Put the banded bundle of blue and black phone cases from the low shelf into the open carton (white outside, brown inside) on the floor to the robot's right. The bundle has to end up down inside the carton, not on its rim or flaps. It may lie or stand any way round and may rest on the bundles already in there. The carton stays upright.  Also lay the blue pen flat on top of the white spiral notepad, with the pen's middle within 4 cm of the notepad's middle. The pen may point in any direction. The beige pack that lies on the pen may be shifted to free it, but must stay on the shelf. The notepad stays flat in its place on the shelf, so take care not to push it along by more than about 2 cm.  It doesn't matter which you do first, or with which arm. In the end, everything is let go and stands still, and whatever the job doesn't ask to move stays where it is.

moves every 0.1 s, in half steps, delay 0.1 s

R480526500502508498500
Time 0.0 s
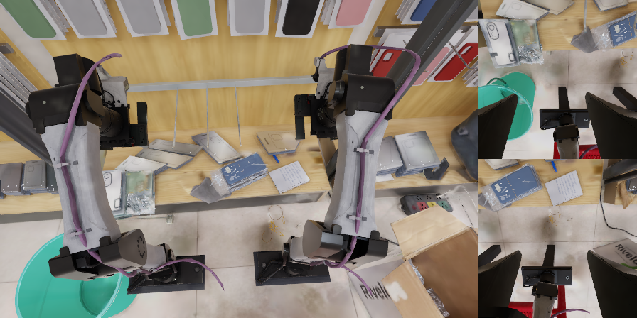C561 R549635343497588547600501504087 L432635336496588547600501507087

R462550499504518499500
R435582489505532497500
R422594483509546494500
R418606482511556494500
R425612485512566492500
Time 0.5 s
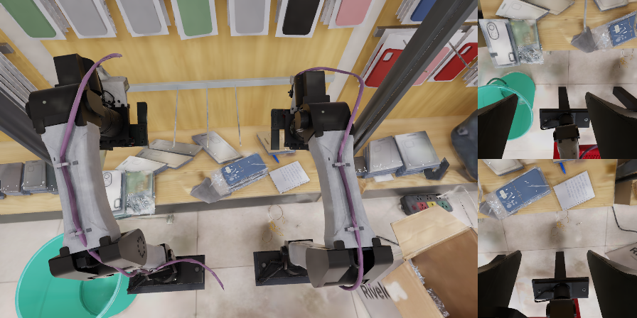C561 R535651344501587550600501497087 L432635336496588547600501507087

R429614490514570492500
R430612494518572491500
R431612501522572490500
R430616505522572490500
R429616511524572490500
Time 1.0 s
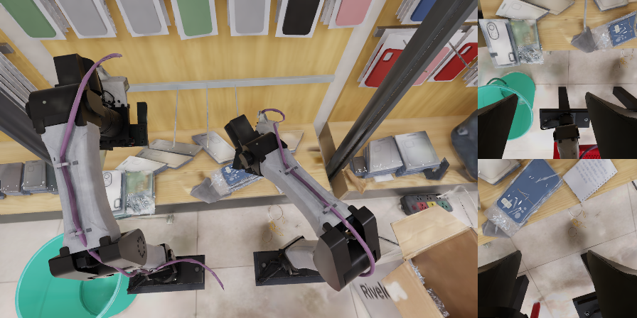C561 R515678340522585549594496466087 L432635336496588547600501507087

R424612514528570493500
R420610521532568494500
R410604533535566497500
R403588550536548503500
R403582557531530506500
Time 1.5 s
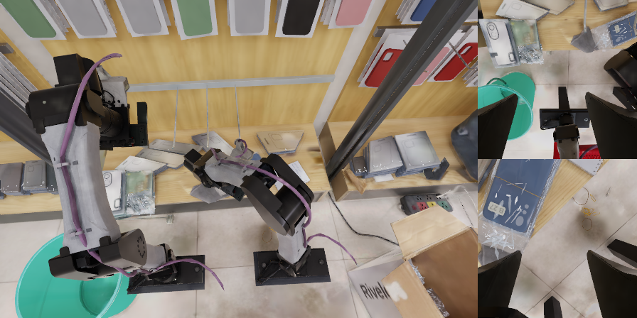C561 R499707339547579539574488434087 L432635336496588547600501507087

R411574558525516507500
R413574558520508504500
R430556547516504501500
R445540540514502501500
R463512532512500500500
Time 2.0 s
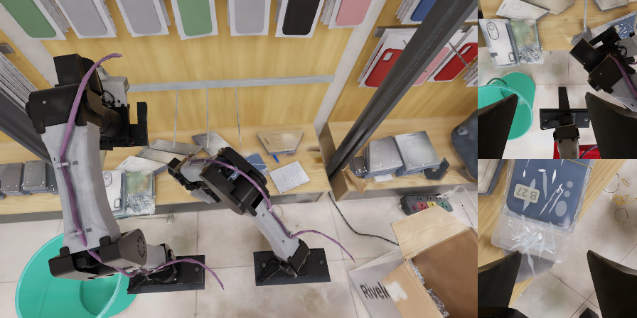C561 R484726346550577540567495426087 L432635336496588547600501507087

R477498526512498500500
R484492519510498500500
R487490516510498500500
R489490516510498500500
R489492516511498498500
R489490516509498498500
R489490516511498498500
R489492516511498498500
R489492516509498498500
R489492514509496498500
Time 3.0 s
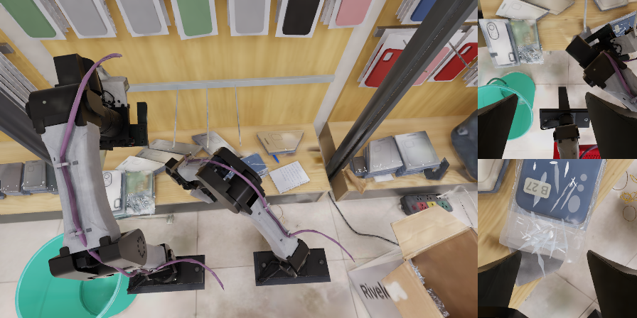C561 R481727348550577541566497425087 L432635336496588547600501507087

R489492514509496498500
R489492514509496498500
R489492514509498498500
R489492514509498498500
R491494513507498497500
R494496509507498497500
R494496509507498497500
R495496507505498497500
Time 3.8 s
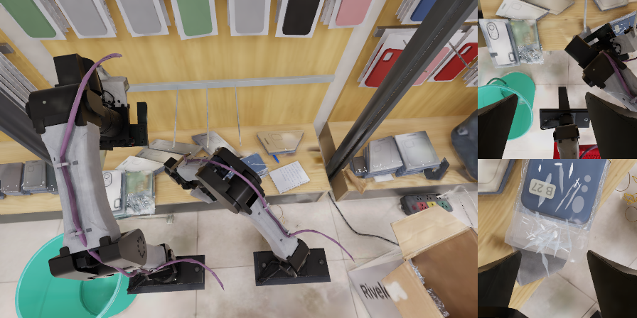C561 R480727349549576542567498425087 L432635336496588547600501507087

R495496507
R495496507
R495496507
R495498507
R497498506
R499498504
R499498504
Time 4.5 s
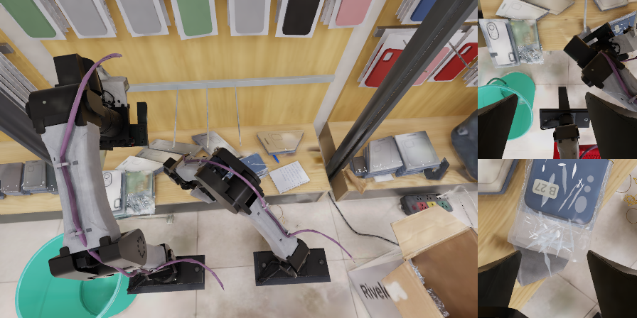C561 R480727349550575543567498426087 L432635336496588547600501507087

R499498504
hold
hold
hold
hold
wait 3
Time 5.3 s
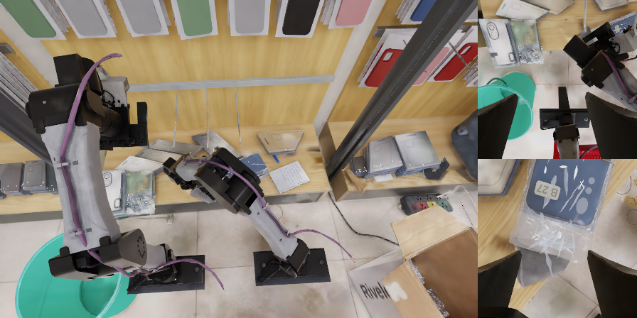C561 R480726350550575544567499426087 L432635336496588547600501507087

R510488467496500509500
R523476435490500518500
R548460401481500533500
R552442390476504550500
R569440397468506559500
R584450402461508562500
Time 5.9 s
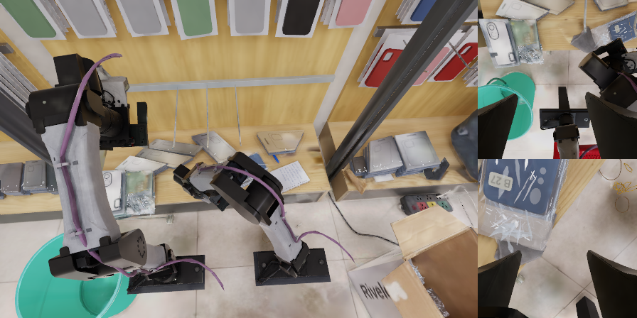C561 R488721336538584539567505426087 L432635336496588547600501507087

R599462430459510563500
R594466447461508566500
R576474498468506569500
R559482540474502570500
R530496575482498560500
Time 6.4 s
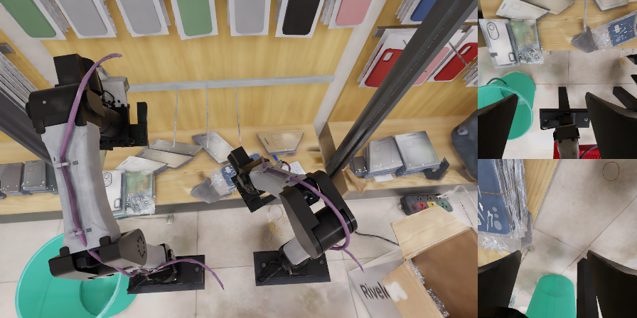C561 R510713332506598520547514413087 L432635336496588547600501507087

R506504593488492551500
R478504612498492540500
R473504615504494531500
R472500590506496524500
R478498569507498518500
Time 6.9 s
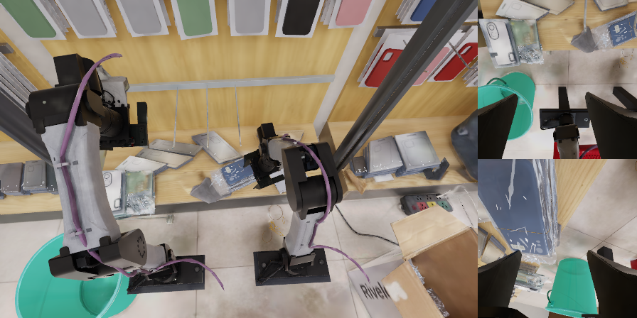C561 R513717353486598513540517410087 L432635336496588547600501507087

R486492538506498513500
R494490521504498511500
R496490509504498511500
R497490507504498511500
R497490507502498511500
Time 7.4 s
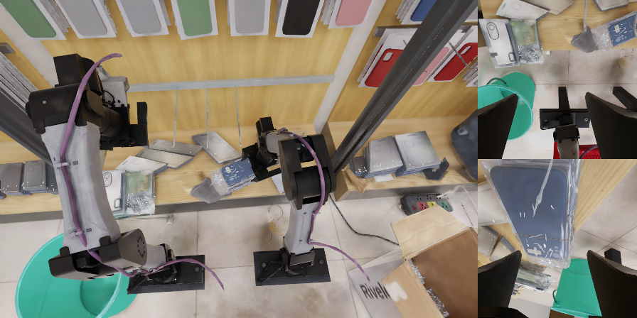C561 R512718359484598514540520410087 L432635336496588547600501507087

R499492506502498511500
R499492506502498509500
R499490506502498509500
R497490506502498509500
R497490506502498509500
R497490506502498511500
R497490506502498511500
R497490506502498511500
R499490506502498509500
R495508513504498509500
R492524521504496509500
R488536522503496507500
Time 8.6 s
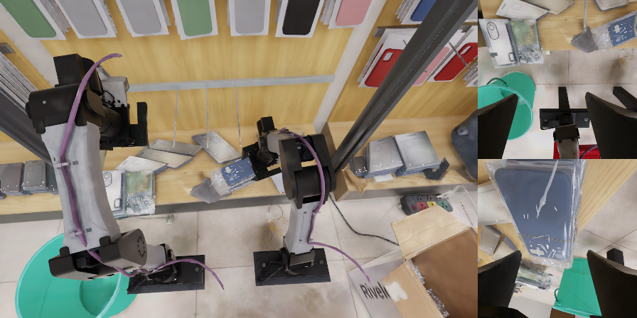C561 R512719361482597515539522411087 L432635336496588547600501507087

R488534520503496507500
R485520524503496507500
R483506525503496507500
R484502521497496504500
R487504514490496500500
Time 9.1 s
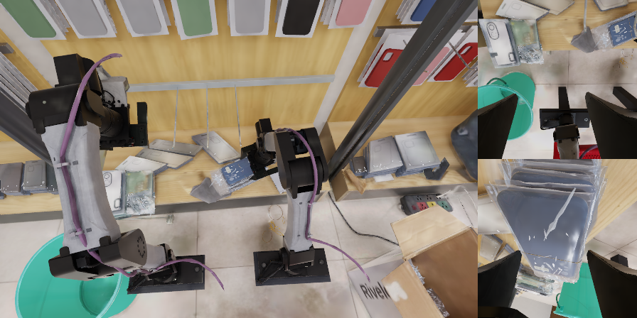C561 R511726365481597515539522411087 L432635336496588547600501507087

R491508506482494497500
R489512502479494494500
R489518502483492493500
R490526500487492493500
R493540495489492494500
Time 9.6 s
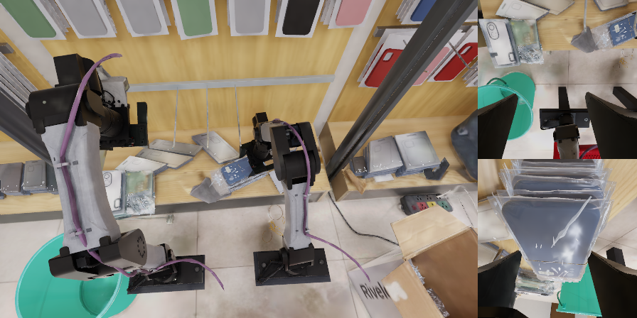C561 R510728367484599502540508409087 L432635336496588547600501507087

R495540495491494494500
R497538495491494494500
R497536495491494494500
R497524495494494497500
R497512495
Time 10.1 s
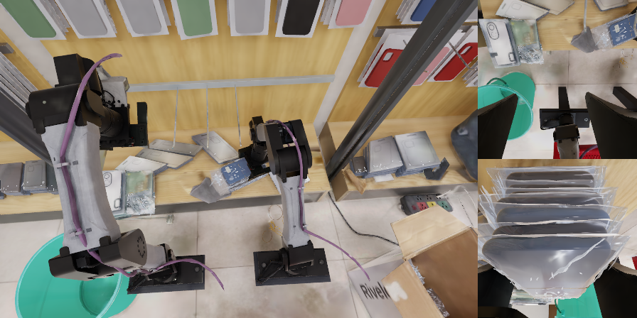C561 R510736366488599494542499409087 L432635336496588547600501507087

R494500497
R494500497
R494500497
R494500497
R494500497
R495500495
R495500495
R495500495
R495500495
R495500495
R495500495
R497500495
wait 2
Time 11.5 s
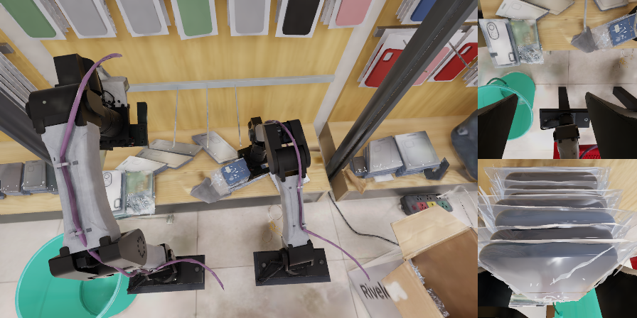C561 R509737366488599493543499410087 L432635336496588547600501507087

hold
R500500498500500500460
R500500498500500500460
R500500498500500500460
R500500498500500500460
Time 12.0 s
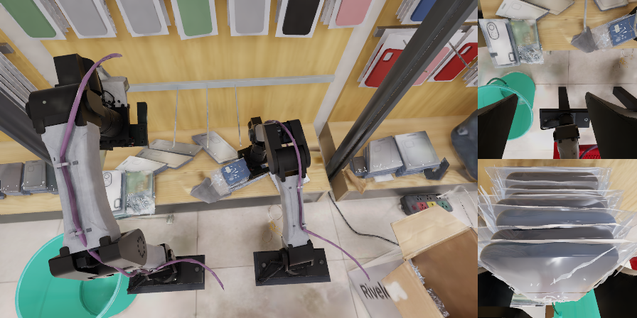C561 R509737366488599494544499410084 L432635336496588547600501507087

R500500498500500500460
R505468497502502498490
R507438493506504499490
R521402488511506498490
R526370493518508500490
R551352490524518494490
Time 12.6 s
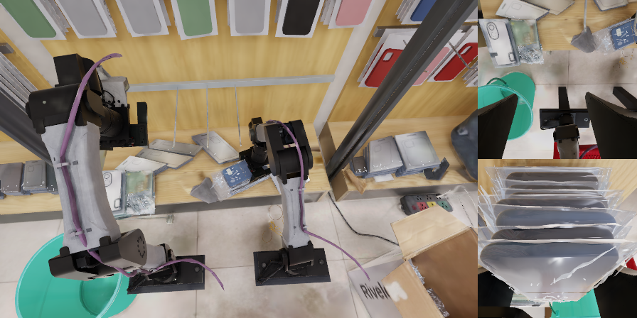C561 R511732362492599492544496410084 L432635336496588547600501507087

R574356476523526488490
R605370453518536483490
R620384448516542479490
R623388443517542477490
R623390443519542477490
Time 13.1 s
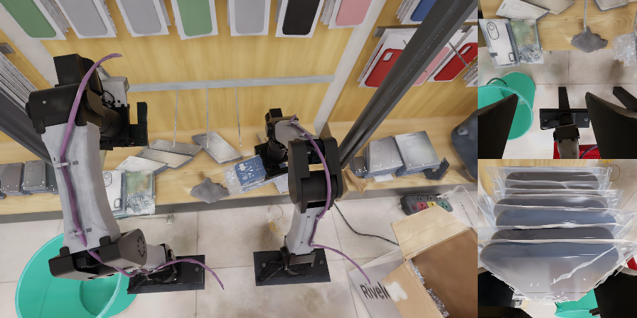C561 R527707353501600501531501405084 L432635336496588547600501507087

R624390441519540475490
R624394439517540475490
R627400435518540473490
R627406433518540473490
R632412428516538472490
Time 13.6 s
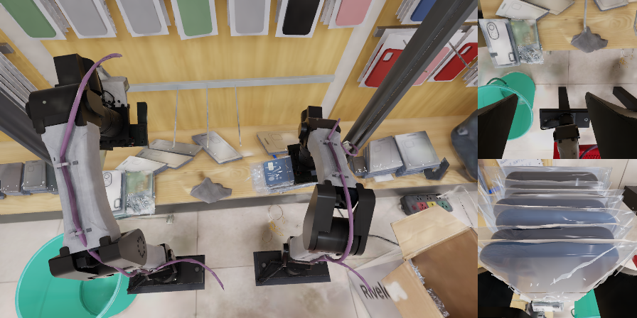C561 R552685339518598506506505400084 L432635336496588547600501507087

R635416426514536472490
R639420427511532476490
R640418428510530480490
R644422430512528482490
R643426426509526483490
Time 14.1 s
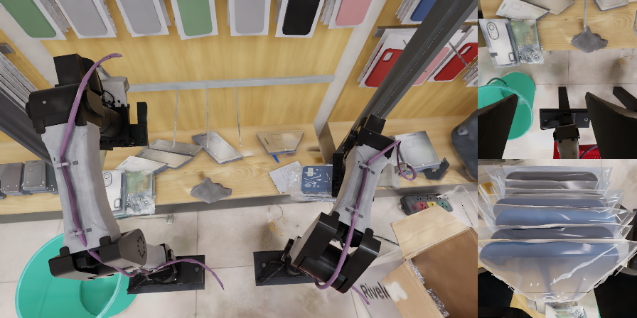C561 R579673323530595502478508403084 L432635336496588547600501507087

R639434423507524483490
R639440427507522487490
R638448429506520489490
R640448431509522487490
R640446430509522485490
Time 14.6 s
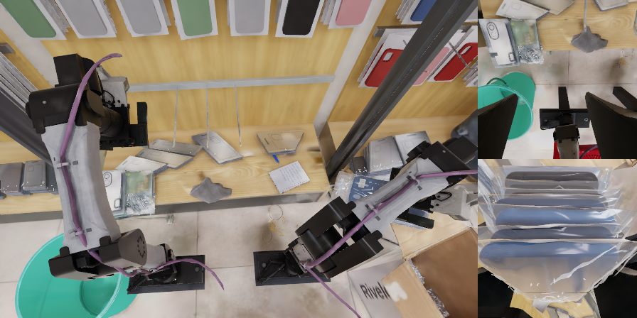C561 R609664305536593494457511411084 L432635336496588547600501507087

R639446427509524485490
R636448419507528483490
R630452409507530483490
R614458398507532485490
R603462392507534487490
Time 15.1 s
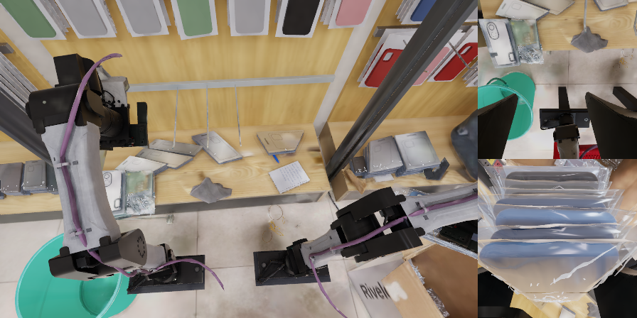C561 R637658287539591487439515422084 L432635336496588547600501507087

R584472384506536489490
R575476378504536489490
R562482369504538489490
R557484366505540487490
R546500391504536491490
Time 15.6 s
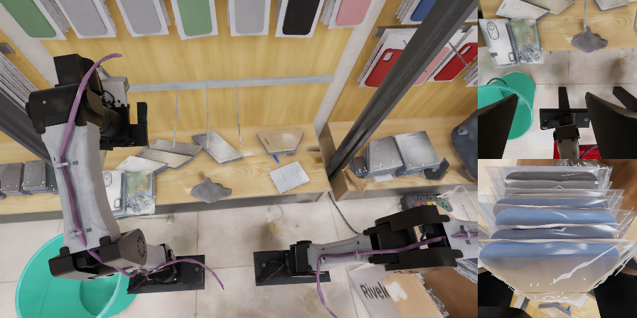C561 R654659261535591478422516439084 L432635336496588547600501507087

R538516420505532497490
R526526462504524501490
R519528485502518500490
R511506494501514496490
R508488491500512492490
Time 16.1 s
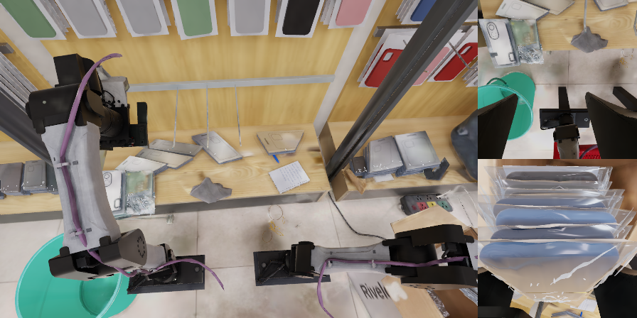C561 R658667249527593475414512451084 L432635336496588547600501507087

R508484491500510492490
R505484493500508492490
R507484493500508492490
R505484493500508492490
R505484493500508492490
R505484493500506492490
R505484493500506492490
R505484493500506492490
R505484493499506494490
R505484493499506494490
R505484493499506494490
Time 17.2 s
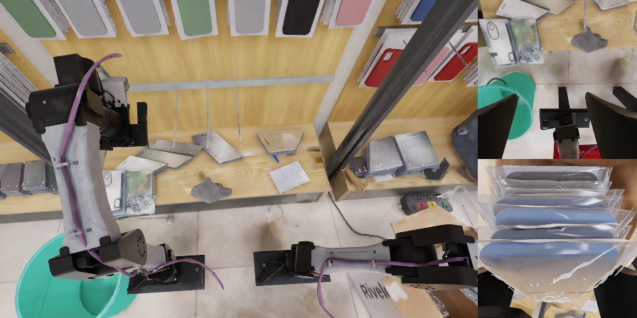C561 R659667249527593474413512453084 L432635336496588547600501507087

R505484493499506494490
R494508499498510498490
R485534503498514502490
R474558509498516508490
R467552514497516506490
R480556508496516499490
R485568501494514497490
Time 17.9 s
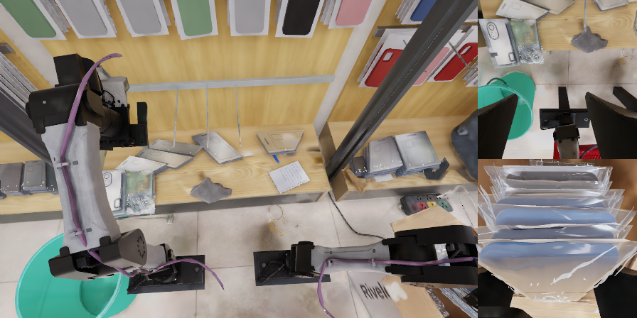C561 R656684250517595473409504458084 L432635336496588547600501507087

R486582497494514499490
R484594497494514501490
R488604500495512503490
R488620500497512506490
R483638503498510510490
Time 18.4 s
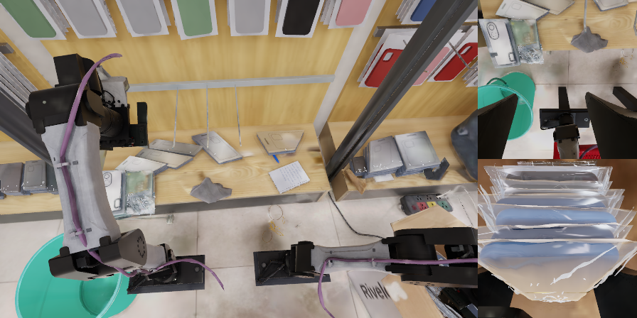C561 R655705250516594469407504464084 L432635336496588547600501507087

R479646504500508510490
R481642504502506509490
R485636505503504507490
R485620505503504507490
R485606505503504507490
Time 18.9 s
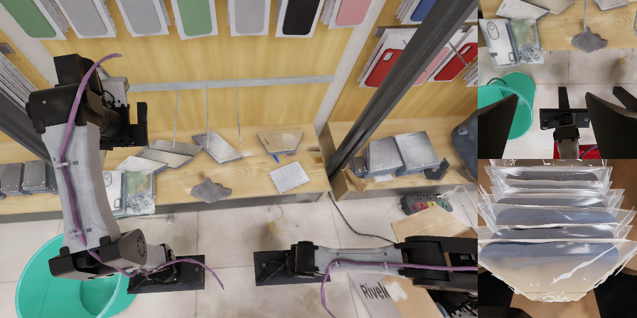C561 R654735250512594469406500466084 L432635336496588547600501507087

R487576504
R492552500500504500490
R498536498496502497490
R497538493494502499490
R491548492494504501490
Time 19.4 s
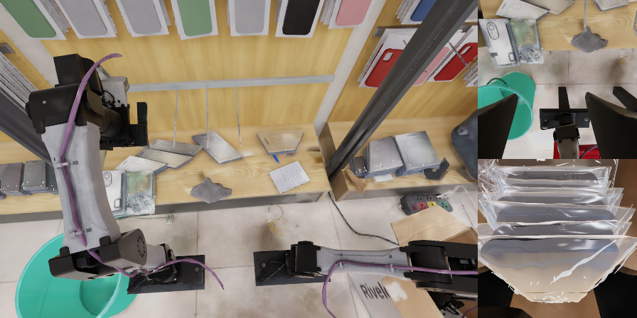C561 R654747250511595469406500466084 L432635336496588547600501507087

R492558490492504500490
R487562493494506501490
R484566497495506503490
R479554504499506504490
R478542506501504506490
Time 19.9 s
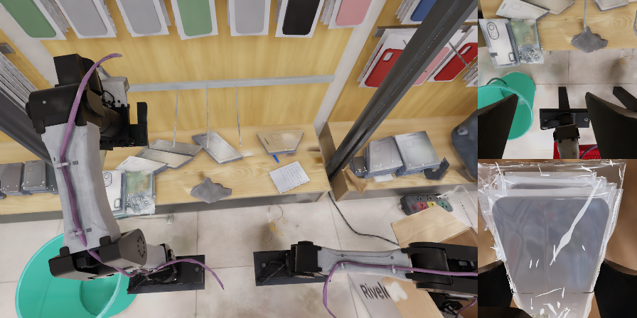C561 R656753247514592463406501466084 L432635336496588547600501507087

R478530506501504506490
R478528506501504506490
R478528506501504506490
R480528506501504506490
R480528506501504506490
R483524505
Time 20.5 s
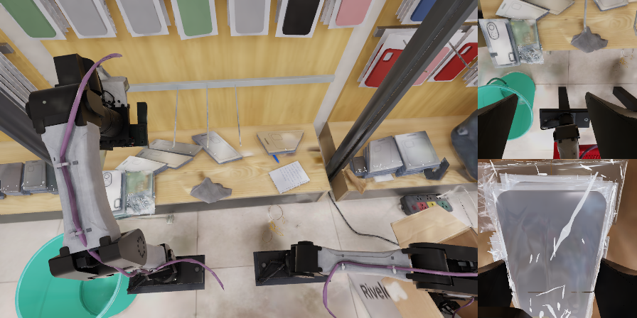C561 R655755247514592463406501467084 L432635336496588547600501507087

R485520505
R485518505
R485518505
R485518505
R485518505
R485518505
R485518505
R485518505
R487518506
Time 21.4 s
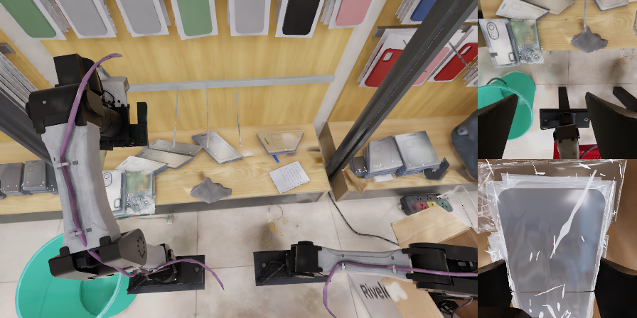C561 R655755247513592463406500467084 L432635336496588547600501507087

R487518506
R487518506
R487518506
R487518506
R487518506504502503514
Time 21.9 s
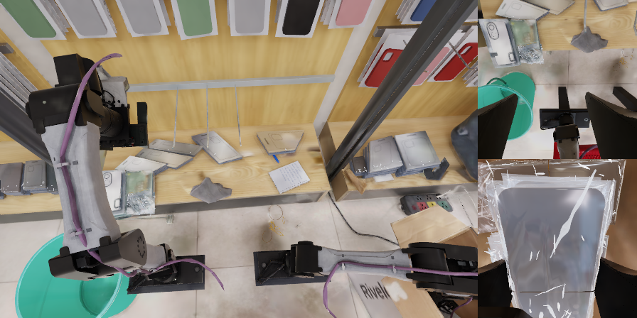C561 R655755247513592462406500467084 L432635336496588547600501507087

R487518506
R487518506
R489504502
R496492499
R496492499
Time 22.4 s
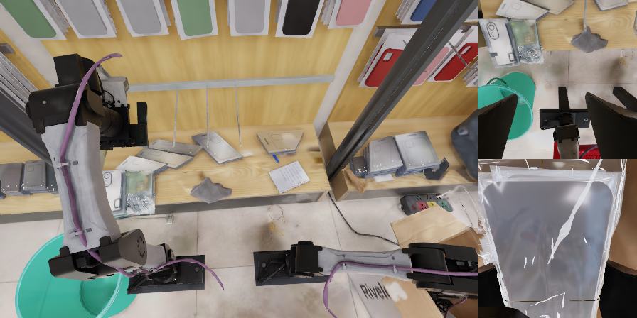C561 R653759248511592463405499468086 L432635336496588547600501507087

R509462498501498496500
R519434496502498492500
R519404496502498492500
R521374496500498490500
R529346499503496486500
R530334502503496482500
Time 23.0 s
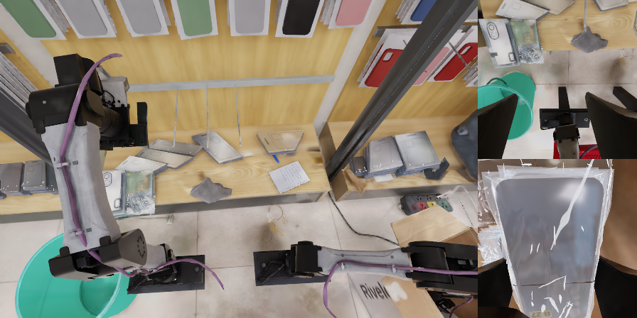C561 R651752248508593463405496469086 L432635336496588547600501507087

R527316507506494481500
R522302510508494481500
R521292508508492479500
R526288503507492475500
R533282496506490471500
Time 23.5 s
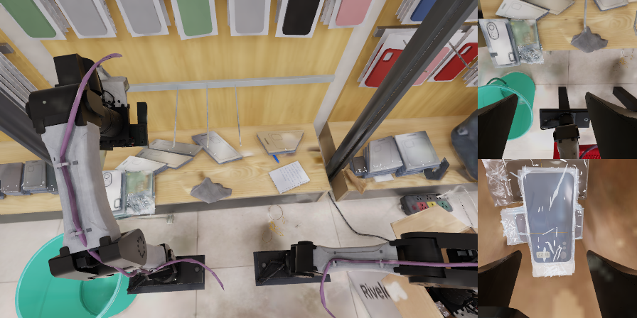C561 R650723250509594466405497468086 L432635336496588547600501507087

R535278488506490469500
R531276486506488469500
R527278489506488469500
R516282503506486469500
R504284519505484466500
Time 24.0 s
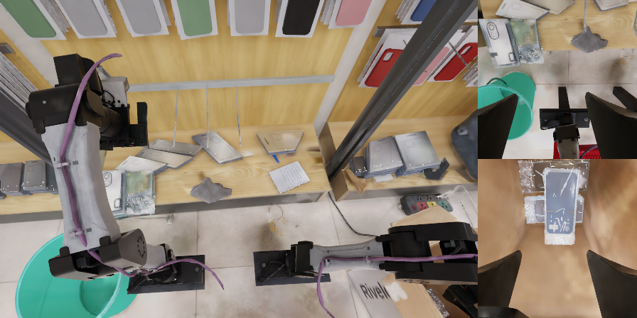C561 R652689251516594470407505464086 L432635336496588547600501507087

R484318542504466470460
R464352558501448474460
R443396585498430481463
R422434599496420489484
R410464607493416493492
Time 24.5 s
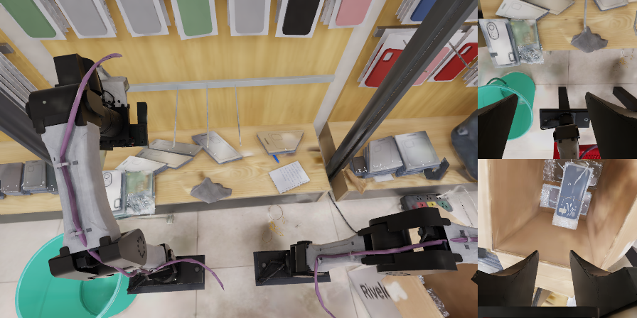C561 R647666261533591476418514444036 L432635336496588547600501507087

R406478608493414493500
R403482610493414493500
R403482610493414493500
R406484608493416493500
R406488606496416491500
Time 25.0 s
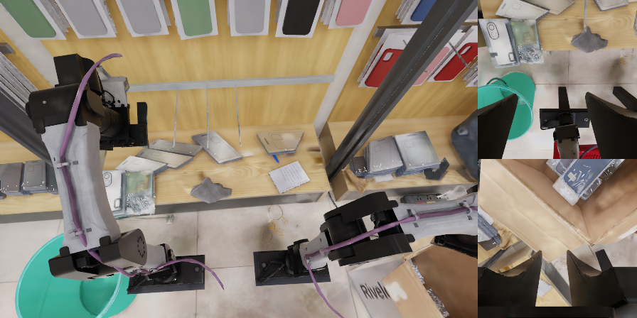C561 R630668285541591491458510410032 L432635336496588547600501507087

R407494602496416491500
R407498600496418491500
R407504600498418491500
R406510598500420492500
R404518597504420491500
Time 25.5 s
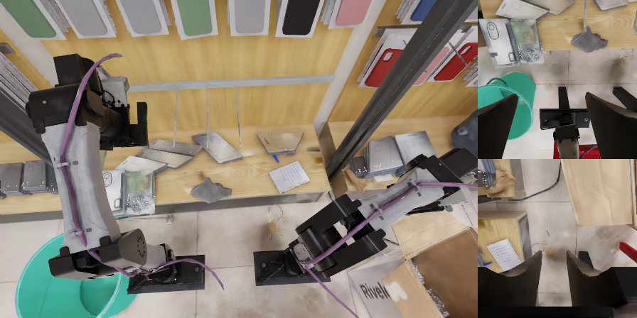C561 R611672309542591508510505401032 L432635336496588547600501507087

R403522599508420489500
R401528599512420490500
R400534597512420492500
R398542594511420494500
R398548592511420496500
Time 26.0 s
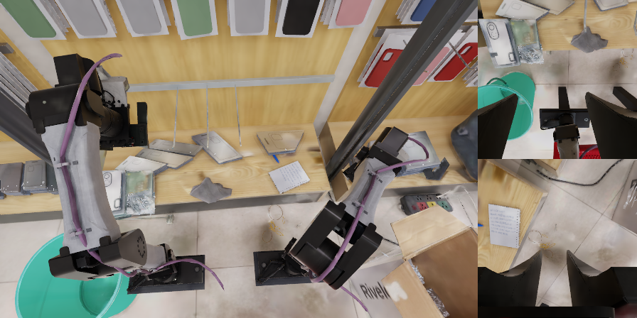C561 R592683333536588531558505419032 L432635336496588547600501507087

R399552590509420496500
R397560588507420497500
R397560588507418497500
R399556588507418495500
R401554591509418496500
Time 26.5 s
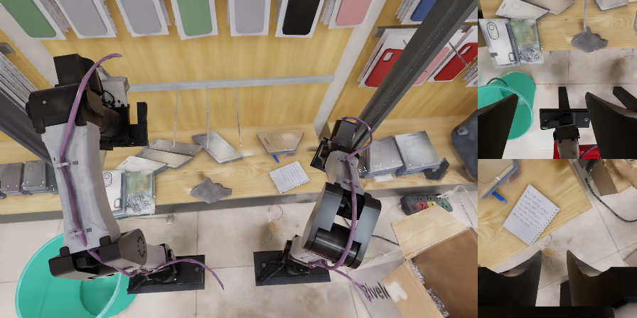C561 R572697355519585550590505458032 L432635336496588547600501507087

R402552593511416494500
R411558591511416496500
R419556592513414494500
R432550597517424497500
R438546596520434500500
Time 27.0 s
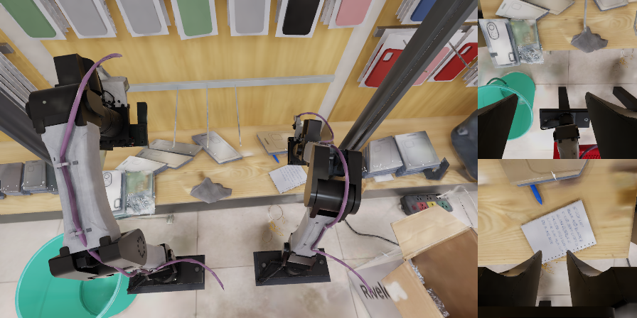C561 R553717371495585553600503505032 L432635336496588547600501507087

R448548590520442502500
R453552583520446504500
R462536568518456503500
R470518557518462503500
R480488549518472503500
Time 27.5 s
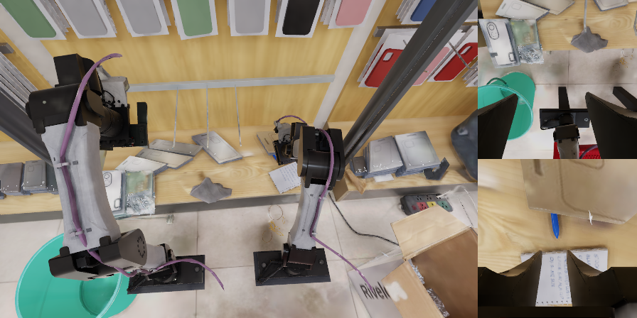C561 R544735382479583552594503533032 L432635336496588547600501507087

R487470544518480503500
R495464536516486501500
R501468529515490499500
R501468529512492500500
R499470526512492500500
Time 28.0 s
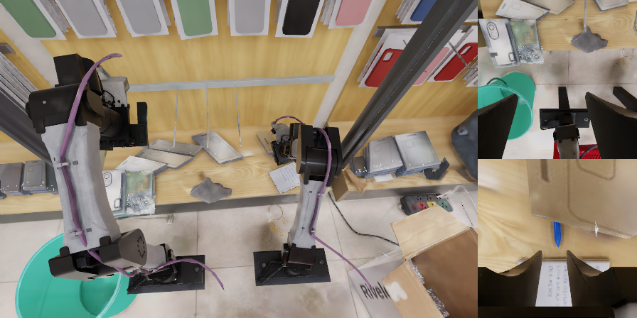C561 R543737384476582552592502538032 L432635336496588547600501507087

R499470526512492500500
R499470526512492500500
R499470526512492500500
R499470526512492500500
R499470524510492500500
R500472522510494502500
R499476516508496502500
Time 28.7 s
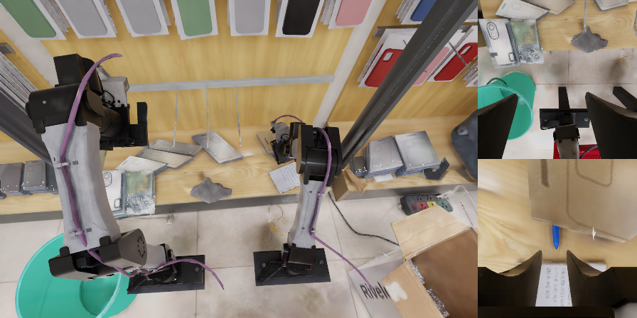C561 R543736385476581553591501541032 L432635336496588547600501507087

R500480510506498503500
R500480510
R500480510
R502480511
R502480511
R502480511
R502480511
R502480511
R502480511
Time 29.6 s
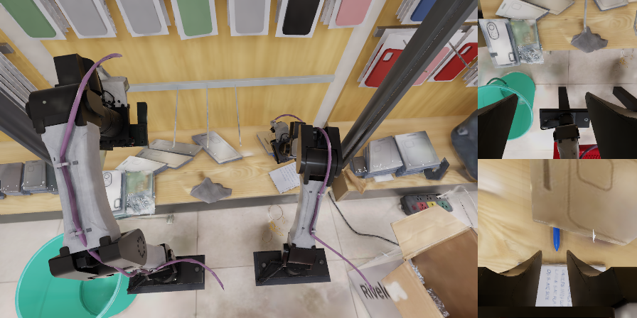C561 R543736385474581553591501542032 L432635336496588547600501507087

R502482511
R502482509
R500486508
R501488506
R501490504
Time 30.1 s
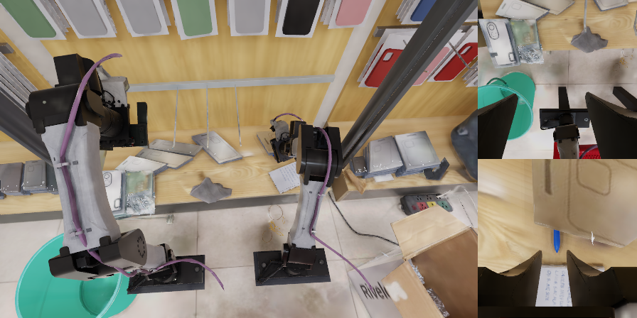C561 R543735386474580554591501542032 L432635336496588547600501507087

R502492502
R502492502
R502492502
R502492502
R502492502
R502492502
R502496500
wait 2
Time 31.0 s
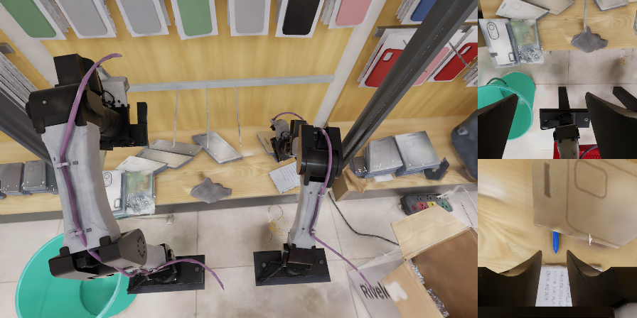C561 R543733387474579555591501542032 L432635336496588547600501507087

hold
R500520502
R499538506
R497554507
R494576501494498501500
R494580487490498500500
R495572485490500500500
R496558489492500500500
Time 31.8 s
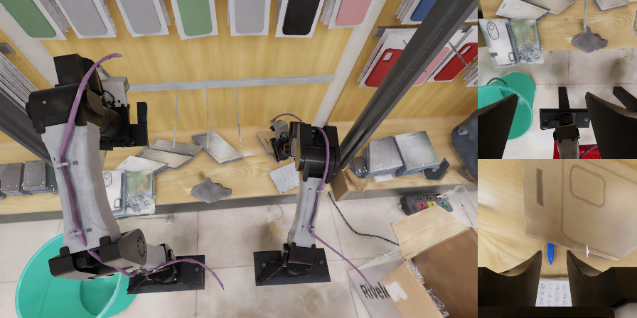C561 R543738390474578557590499543032 L432635336496588547600501507087

R496556491492500500500
R496552489492500500500
R494546487492500500500
R495540485492500500468
R494538487492500500468
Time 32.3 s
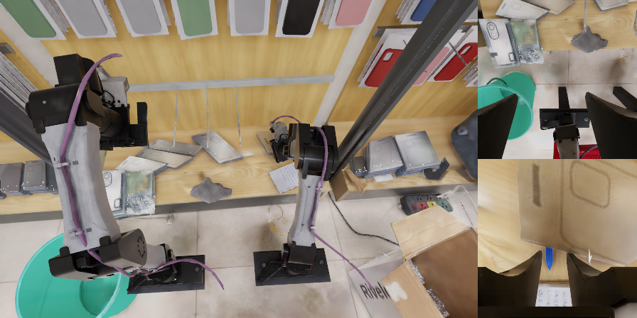C561 R543741391474578557590499543023 L432635336496588547600501507087

R495538485492500500486
R495538485492500500500
R495540483492500500500
R495540483492500500500
R495540483492500500500
R495540483492500500500
R495540483492500500500
R495532483492500500500
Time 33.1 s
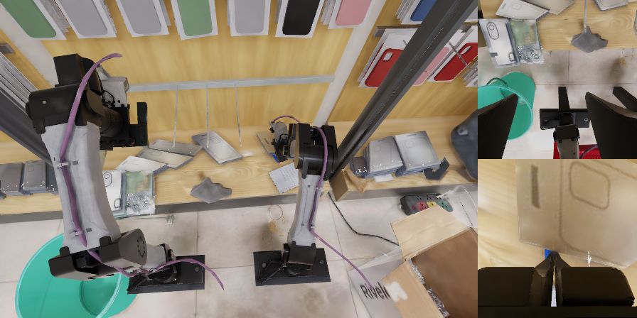C561 R543742391474578557590499543000 L432635336496588547600501507087

R495524485494500501500
R496512491
R495508493
R495508493
R495508493
R497508493
R497508493
R497508493
R497508493
R497508493
R497508493
R498508491
R498488479496500501500
R498468467494500501500
R493458464494502501500
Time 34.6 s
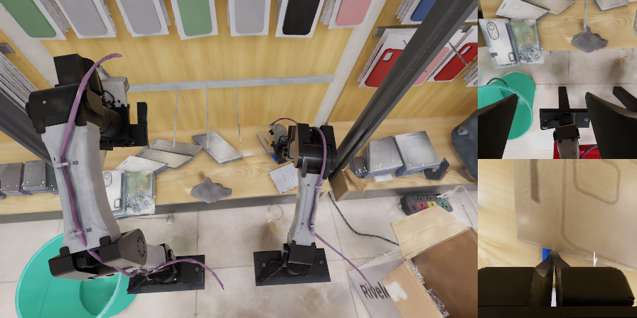C561 R543745389474579555590500543000 L432635336496588547600501507087

R492450470496504499500
R494450491502504498532
R498454502507504497532
R503462505504504499522
R506468501
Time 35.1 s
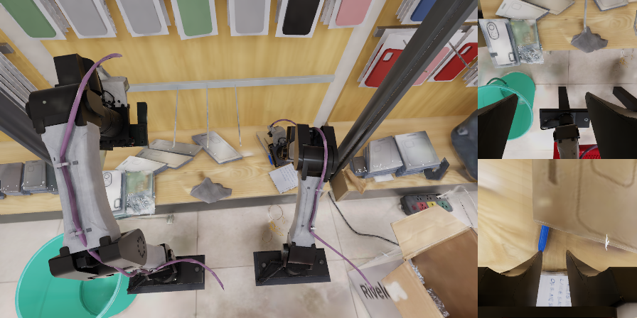C561 R541743384473581552590503543031 L432635336496588547600501507087

R507468505504504499500
R507466507507504497500
R507466507507504497500
R507466507507504497500
R507466507507504497500
R505470517509502498500
R504476529510500500500
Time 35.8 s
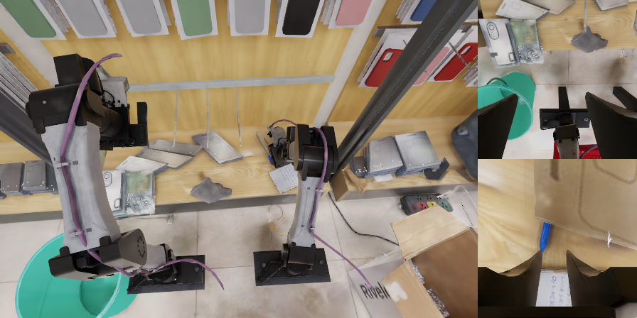C561 R541742384473582551590502543031 L432635336496588547600501507087

R503486525508500500500
R502488521506500499500
R502488519
R503490517
R503490517
R502490519
R502490519
R502488519
R502488519
R502490519
R502490519
R503490517
R502490519
R491492517504512499500
R479494514504524499500
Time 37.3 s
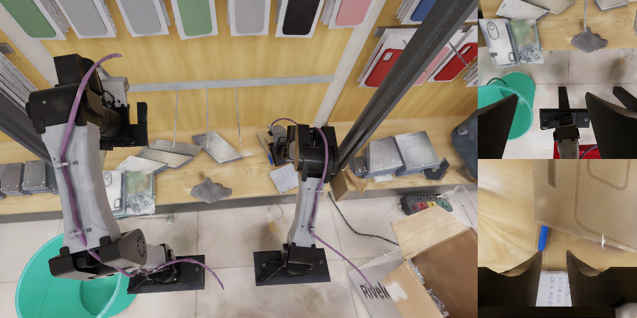C561 R541741385474580554591501542031 L432635336496588547600501507087

R472500507502534500500
R475510491498540502500
R490518488496534501500
R500524492496524499500
R507532493496516499500
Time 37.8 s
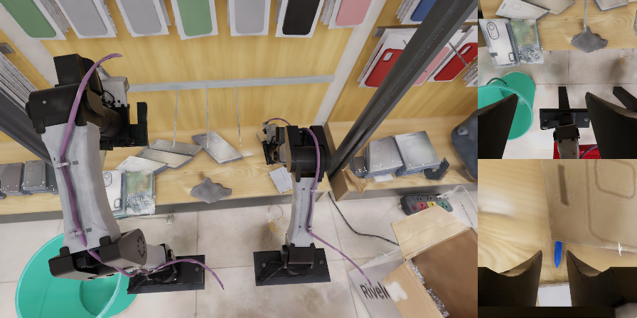C561 R535740388482578560596500529032 L432635336496588547600501507087

R509544487494510499500
R508554481492506498500
R506556481492504498500
R505544485492504498500
R505534485492504498500
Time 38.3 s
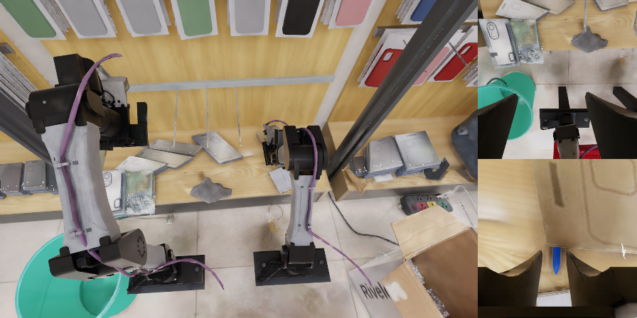C561 R535744388485578561597500525032 L432635336496588547600501507087

R505526487494502499500
R505526487494502499500
R505526487494502499500
R505526487492502498500
R505526487492502498500
R505526487492502498500
R505524487492502498500
R505524487492502498500
R505524487494502499500
R505524487494502499500
R503524486492502498500
R502530488492502498500
R502536492492502498500
R502534492492502498500
R502534488492502500500
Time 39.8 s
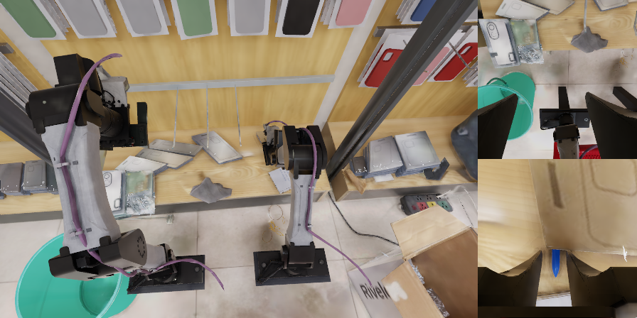C561 R535745389485577562597500524032 L432635336496588547600501507087

R501536482492502500500
R501534482492502500500
R502536480490502500468
R502536480490502500468
R502536478488500500486
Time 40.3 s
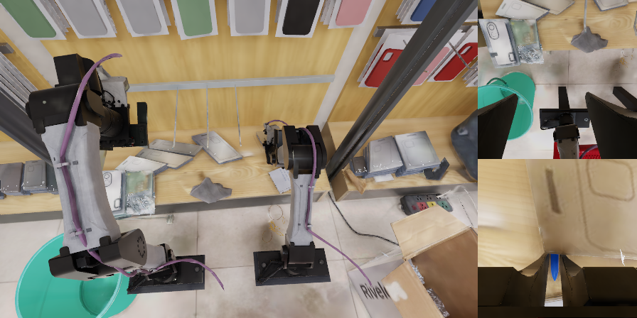C561 R535745390486576563597499523011 L432635336496588547600501507087

R501536476488500500492
R500534478490500500492
R501536476490500500492
R501536476488500500492
R501536476488500500492
R501536476490500500492
R501536476490500500492
R501536476488500500492
R501536476488500500492
R501536476490500500492
R501536476490500500492
R501536476488500500492
R501536476488500500492
R501536476490500500492
R501536476490500500491
R501536476488500500492
R500500500500500500492
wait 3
R505470507492494498492
R511438514484490499492
R517422518478488496491
R519410528483488493491
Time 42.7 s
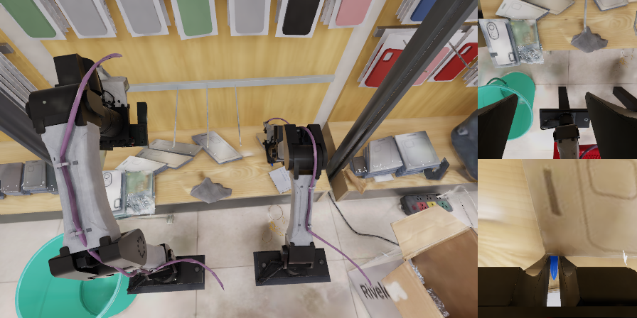C561 R536744388486584552597501524009 L432635336496588547600501507087

R515426529480490490491
R511440525474490487491
R514444523480492486492
R519456518486494487492
R529468496496498489492
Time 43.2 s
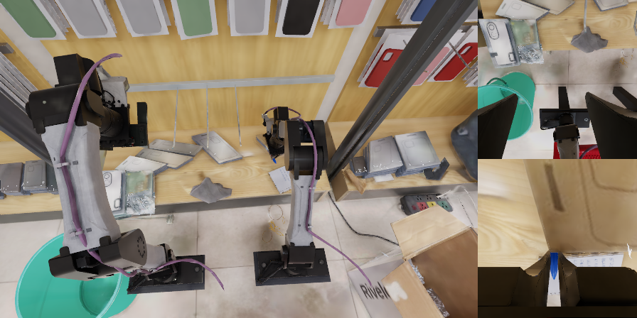C561 R537735384489596526596504528009 L432635336496588547600501507087

R538470483503500493492
R539472469503498494492
R538466461503498494491
R537466477507498495491
R533476486509498496491
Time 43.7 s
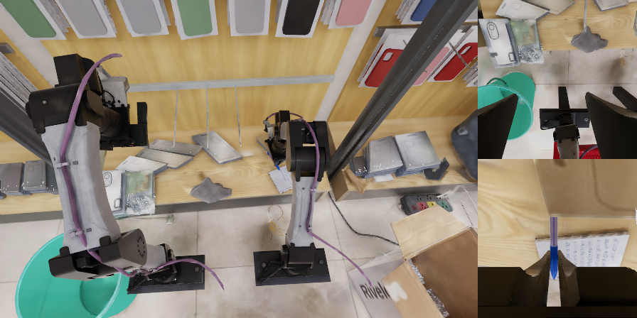C561 R540736376492598519596503528009 L432635336496588547600501507087

R529476499511498496491
R524474503509500498491
R515478509507500497491
R507484516
R507484516
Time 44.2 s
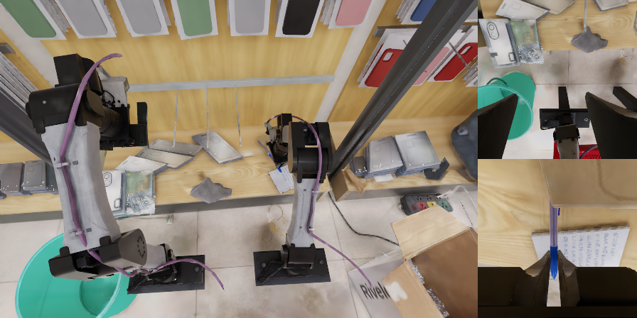C561 R542736374492598520596502529009 L432635336496588547600501507087

R509484516
R511484516
R511484516
R511484516
R511484516
R509484516
R507484516
R506484513
R506484513
R504486513
R502486513
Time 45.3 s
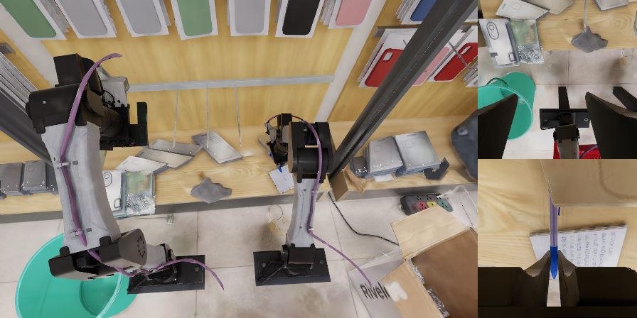C561 R542736374493598521596500529009 L432635336496588547600501507087

R502486513
R502486513
R502484513
R502486513
R502486513
R502486513
R502486513
R505480485513498507492
R508474459522498512492
R517476422528498516492
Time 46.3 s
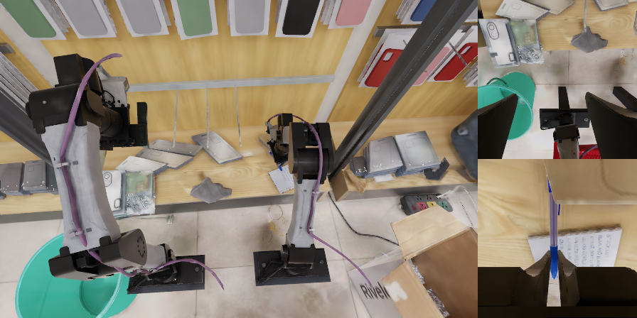C561 R543735375494596527596498528009 L432635336496588547600501507087

R521490404527496518491
R530510400523494519492
R535524403517492518491
R531548412507490518491
R518566420499488518491
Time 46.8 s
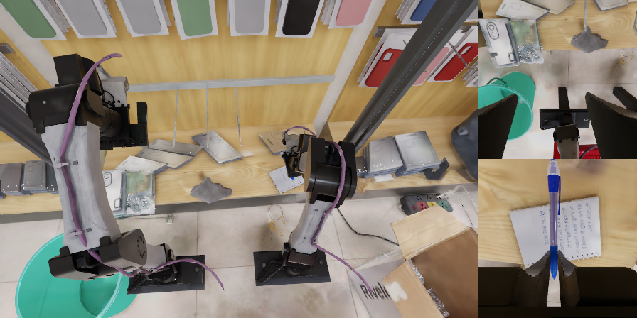C561 R554731363491585551597496524009 L432635336496588547600501507087

R500568439495488515491
R483578442491488517491
R472576446489488516491
R471572450489490514491
R471558452487492514491
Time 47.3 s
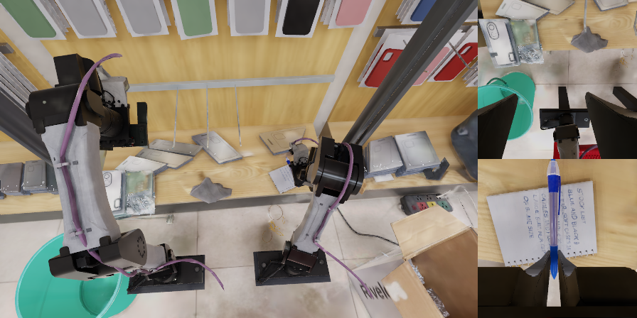C561 R560738360487581557596496526009 L432635336496588547600501507087

R469546449485494513491
R477530461488496510491
R483522470491498506491
R483522472493498507491
R483522470491498506491
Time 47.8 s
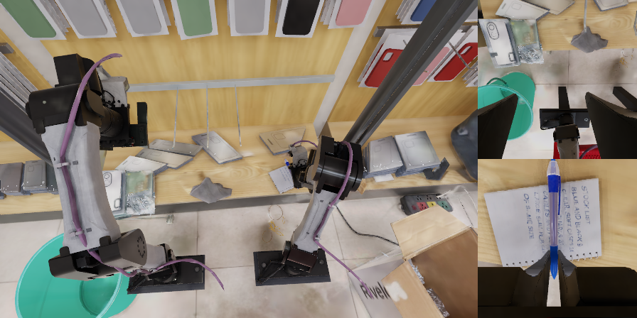C561 R559740360486581557596497527009 L432635336496588547600501507087

R484524468491498506491
R482524468491498506491
R482524468491498506491
R482524466489498506491
R483524464489498506491
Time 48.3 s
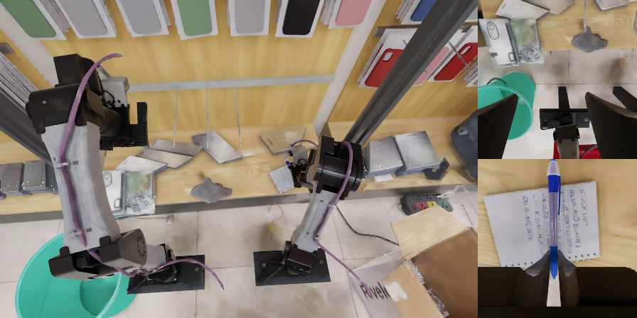C561 R559740361487581558596496527009 L432635336496588547600501507087

R482524466489498506491
R482524466489498506491
R482524466489498506491
R482524466489498506491
R482524466489498506491
R482524466489498506491
R485522473491498506492
R489516482495498505491
R492508490
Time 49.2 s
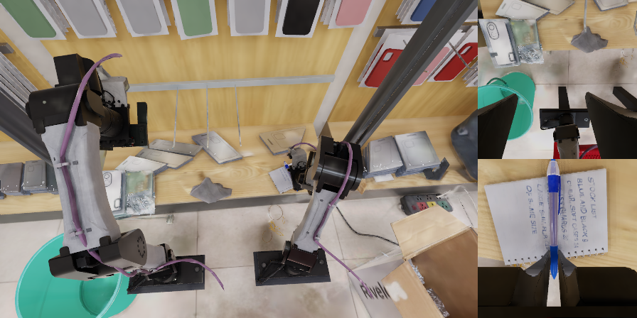C561 R558742357486583554596498527009 L432635336496588547600501507087

R493504495
R492504498
R492504498
R492504498
R494504497
R494504497
R492504498
R492504498
R492504498
R494504499
R494504497
R494504497499498504519
R492504498499498504519
R494502499500498502516
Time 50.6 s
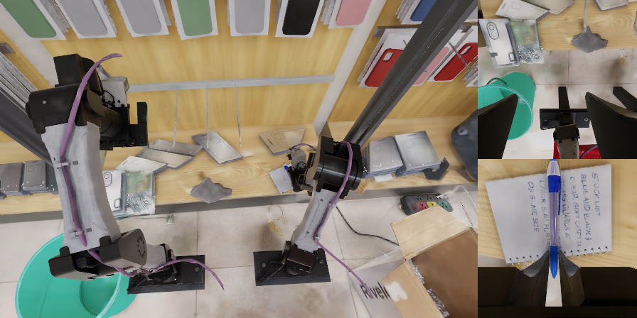C561 R558742356485583554596499528019 L432635336496588547600501507087

R494502499
R496502499
hold
R496502497
R496468509
R498432520504500501500
R507396526510500500500
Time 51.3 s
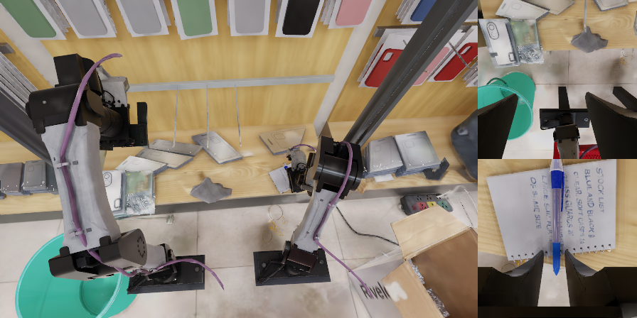C561 R557742354484585550596502528028 L432635336496588547600501507087

R515370538519500496500
R514380533519500498500
R512400531517498497500
R512432531515498499500
R514454533515498499500
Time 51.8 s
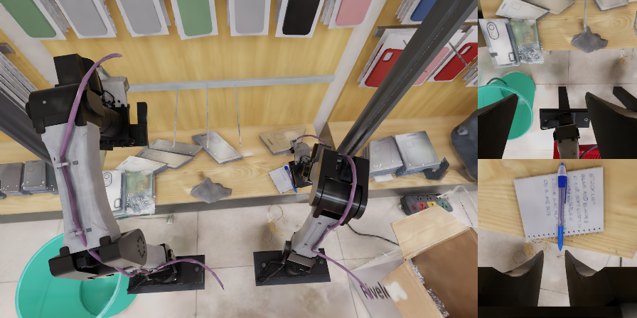C561 R556726353483585550596502528028 L432635336496588547600501507087

R509474526511498498500
R505486517506500499500
R505486517506500499500
R505486517506500499500
R505486517506500499500
R505486517506500499500
R505486515506500499500
R505486515506500499500
R505486515506500499500
R505486515506500499500
R505486515506500499500
R506488513
R504490511
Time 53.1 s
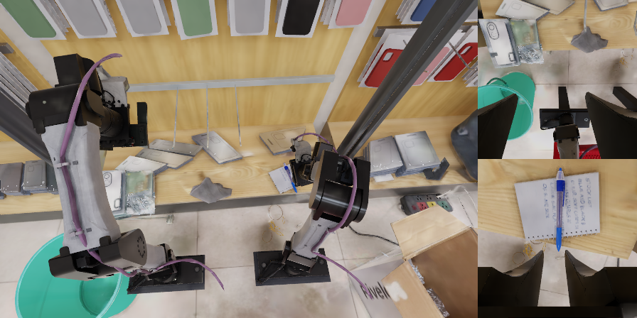C561 R557724354483584552596502528028 L432635336496588547600501507087

R503492507
R503494505
R503494505
R504494503
R504494503
R504494503
R502494502
R502494502
R502496502
hold
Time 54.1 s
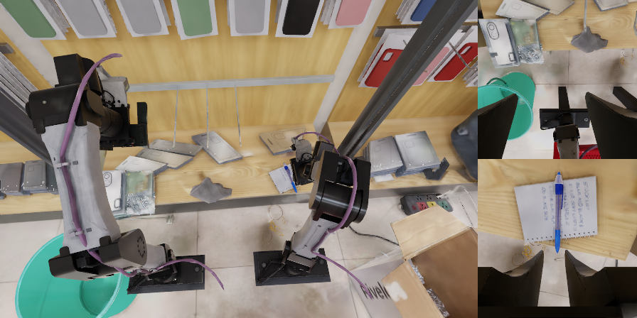C561 R557723355483583553596501528028 L432635336496588547600501507087

hold
hold
hold
hold
hold
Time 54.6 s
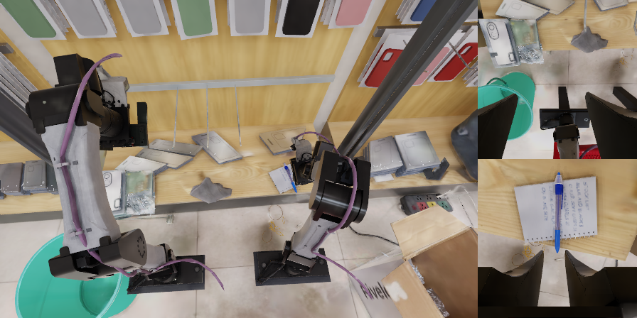C561 R557723355483583553596501528028 L432635336496588547600501507087

hold
hold
hold
hold
hold
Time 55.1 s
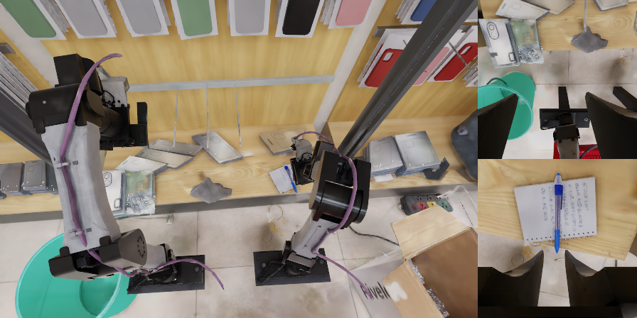C561 R557723355484583553596501528028 L432635336496588547600501507087

hold
hold
hold
hold
hold
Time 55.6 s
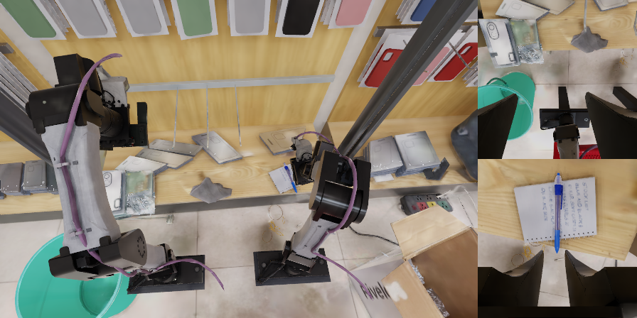C561 R557723355484583553596501528028 L432635336496588547600501507087

done
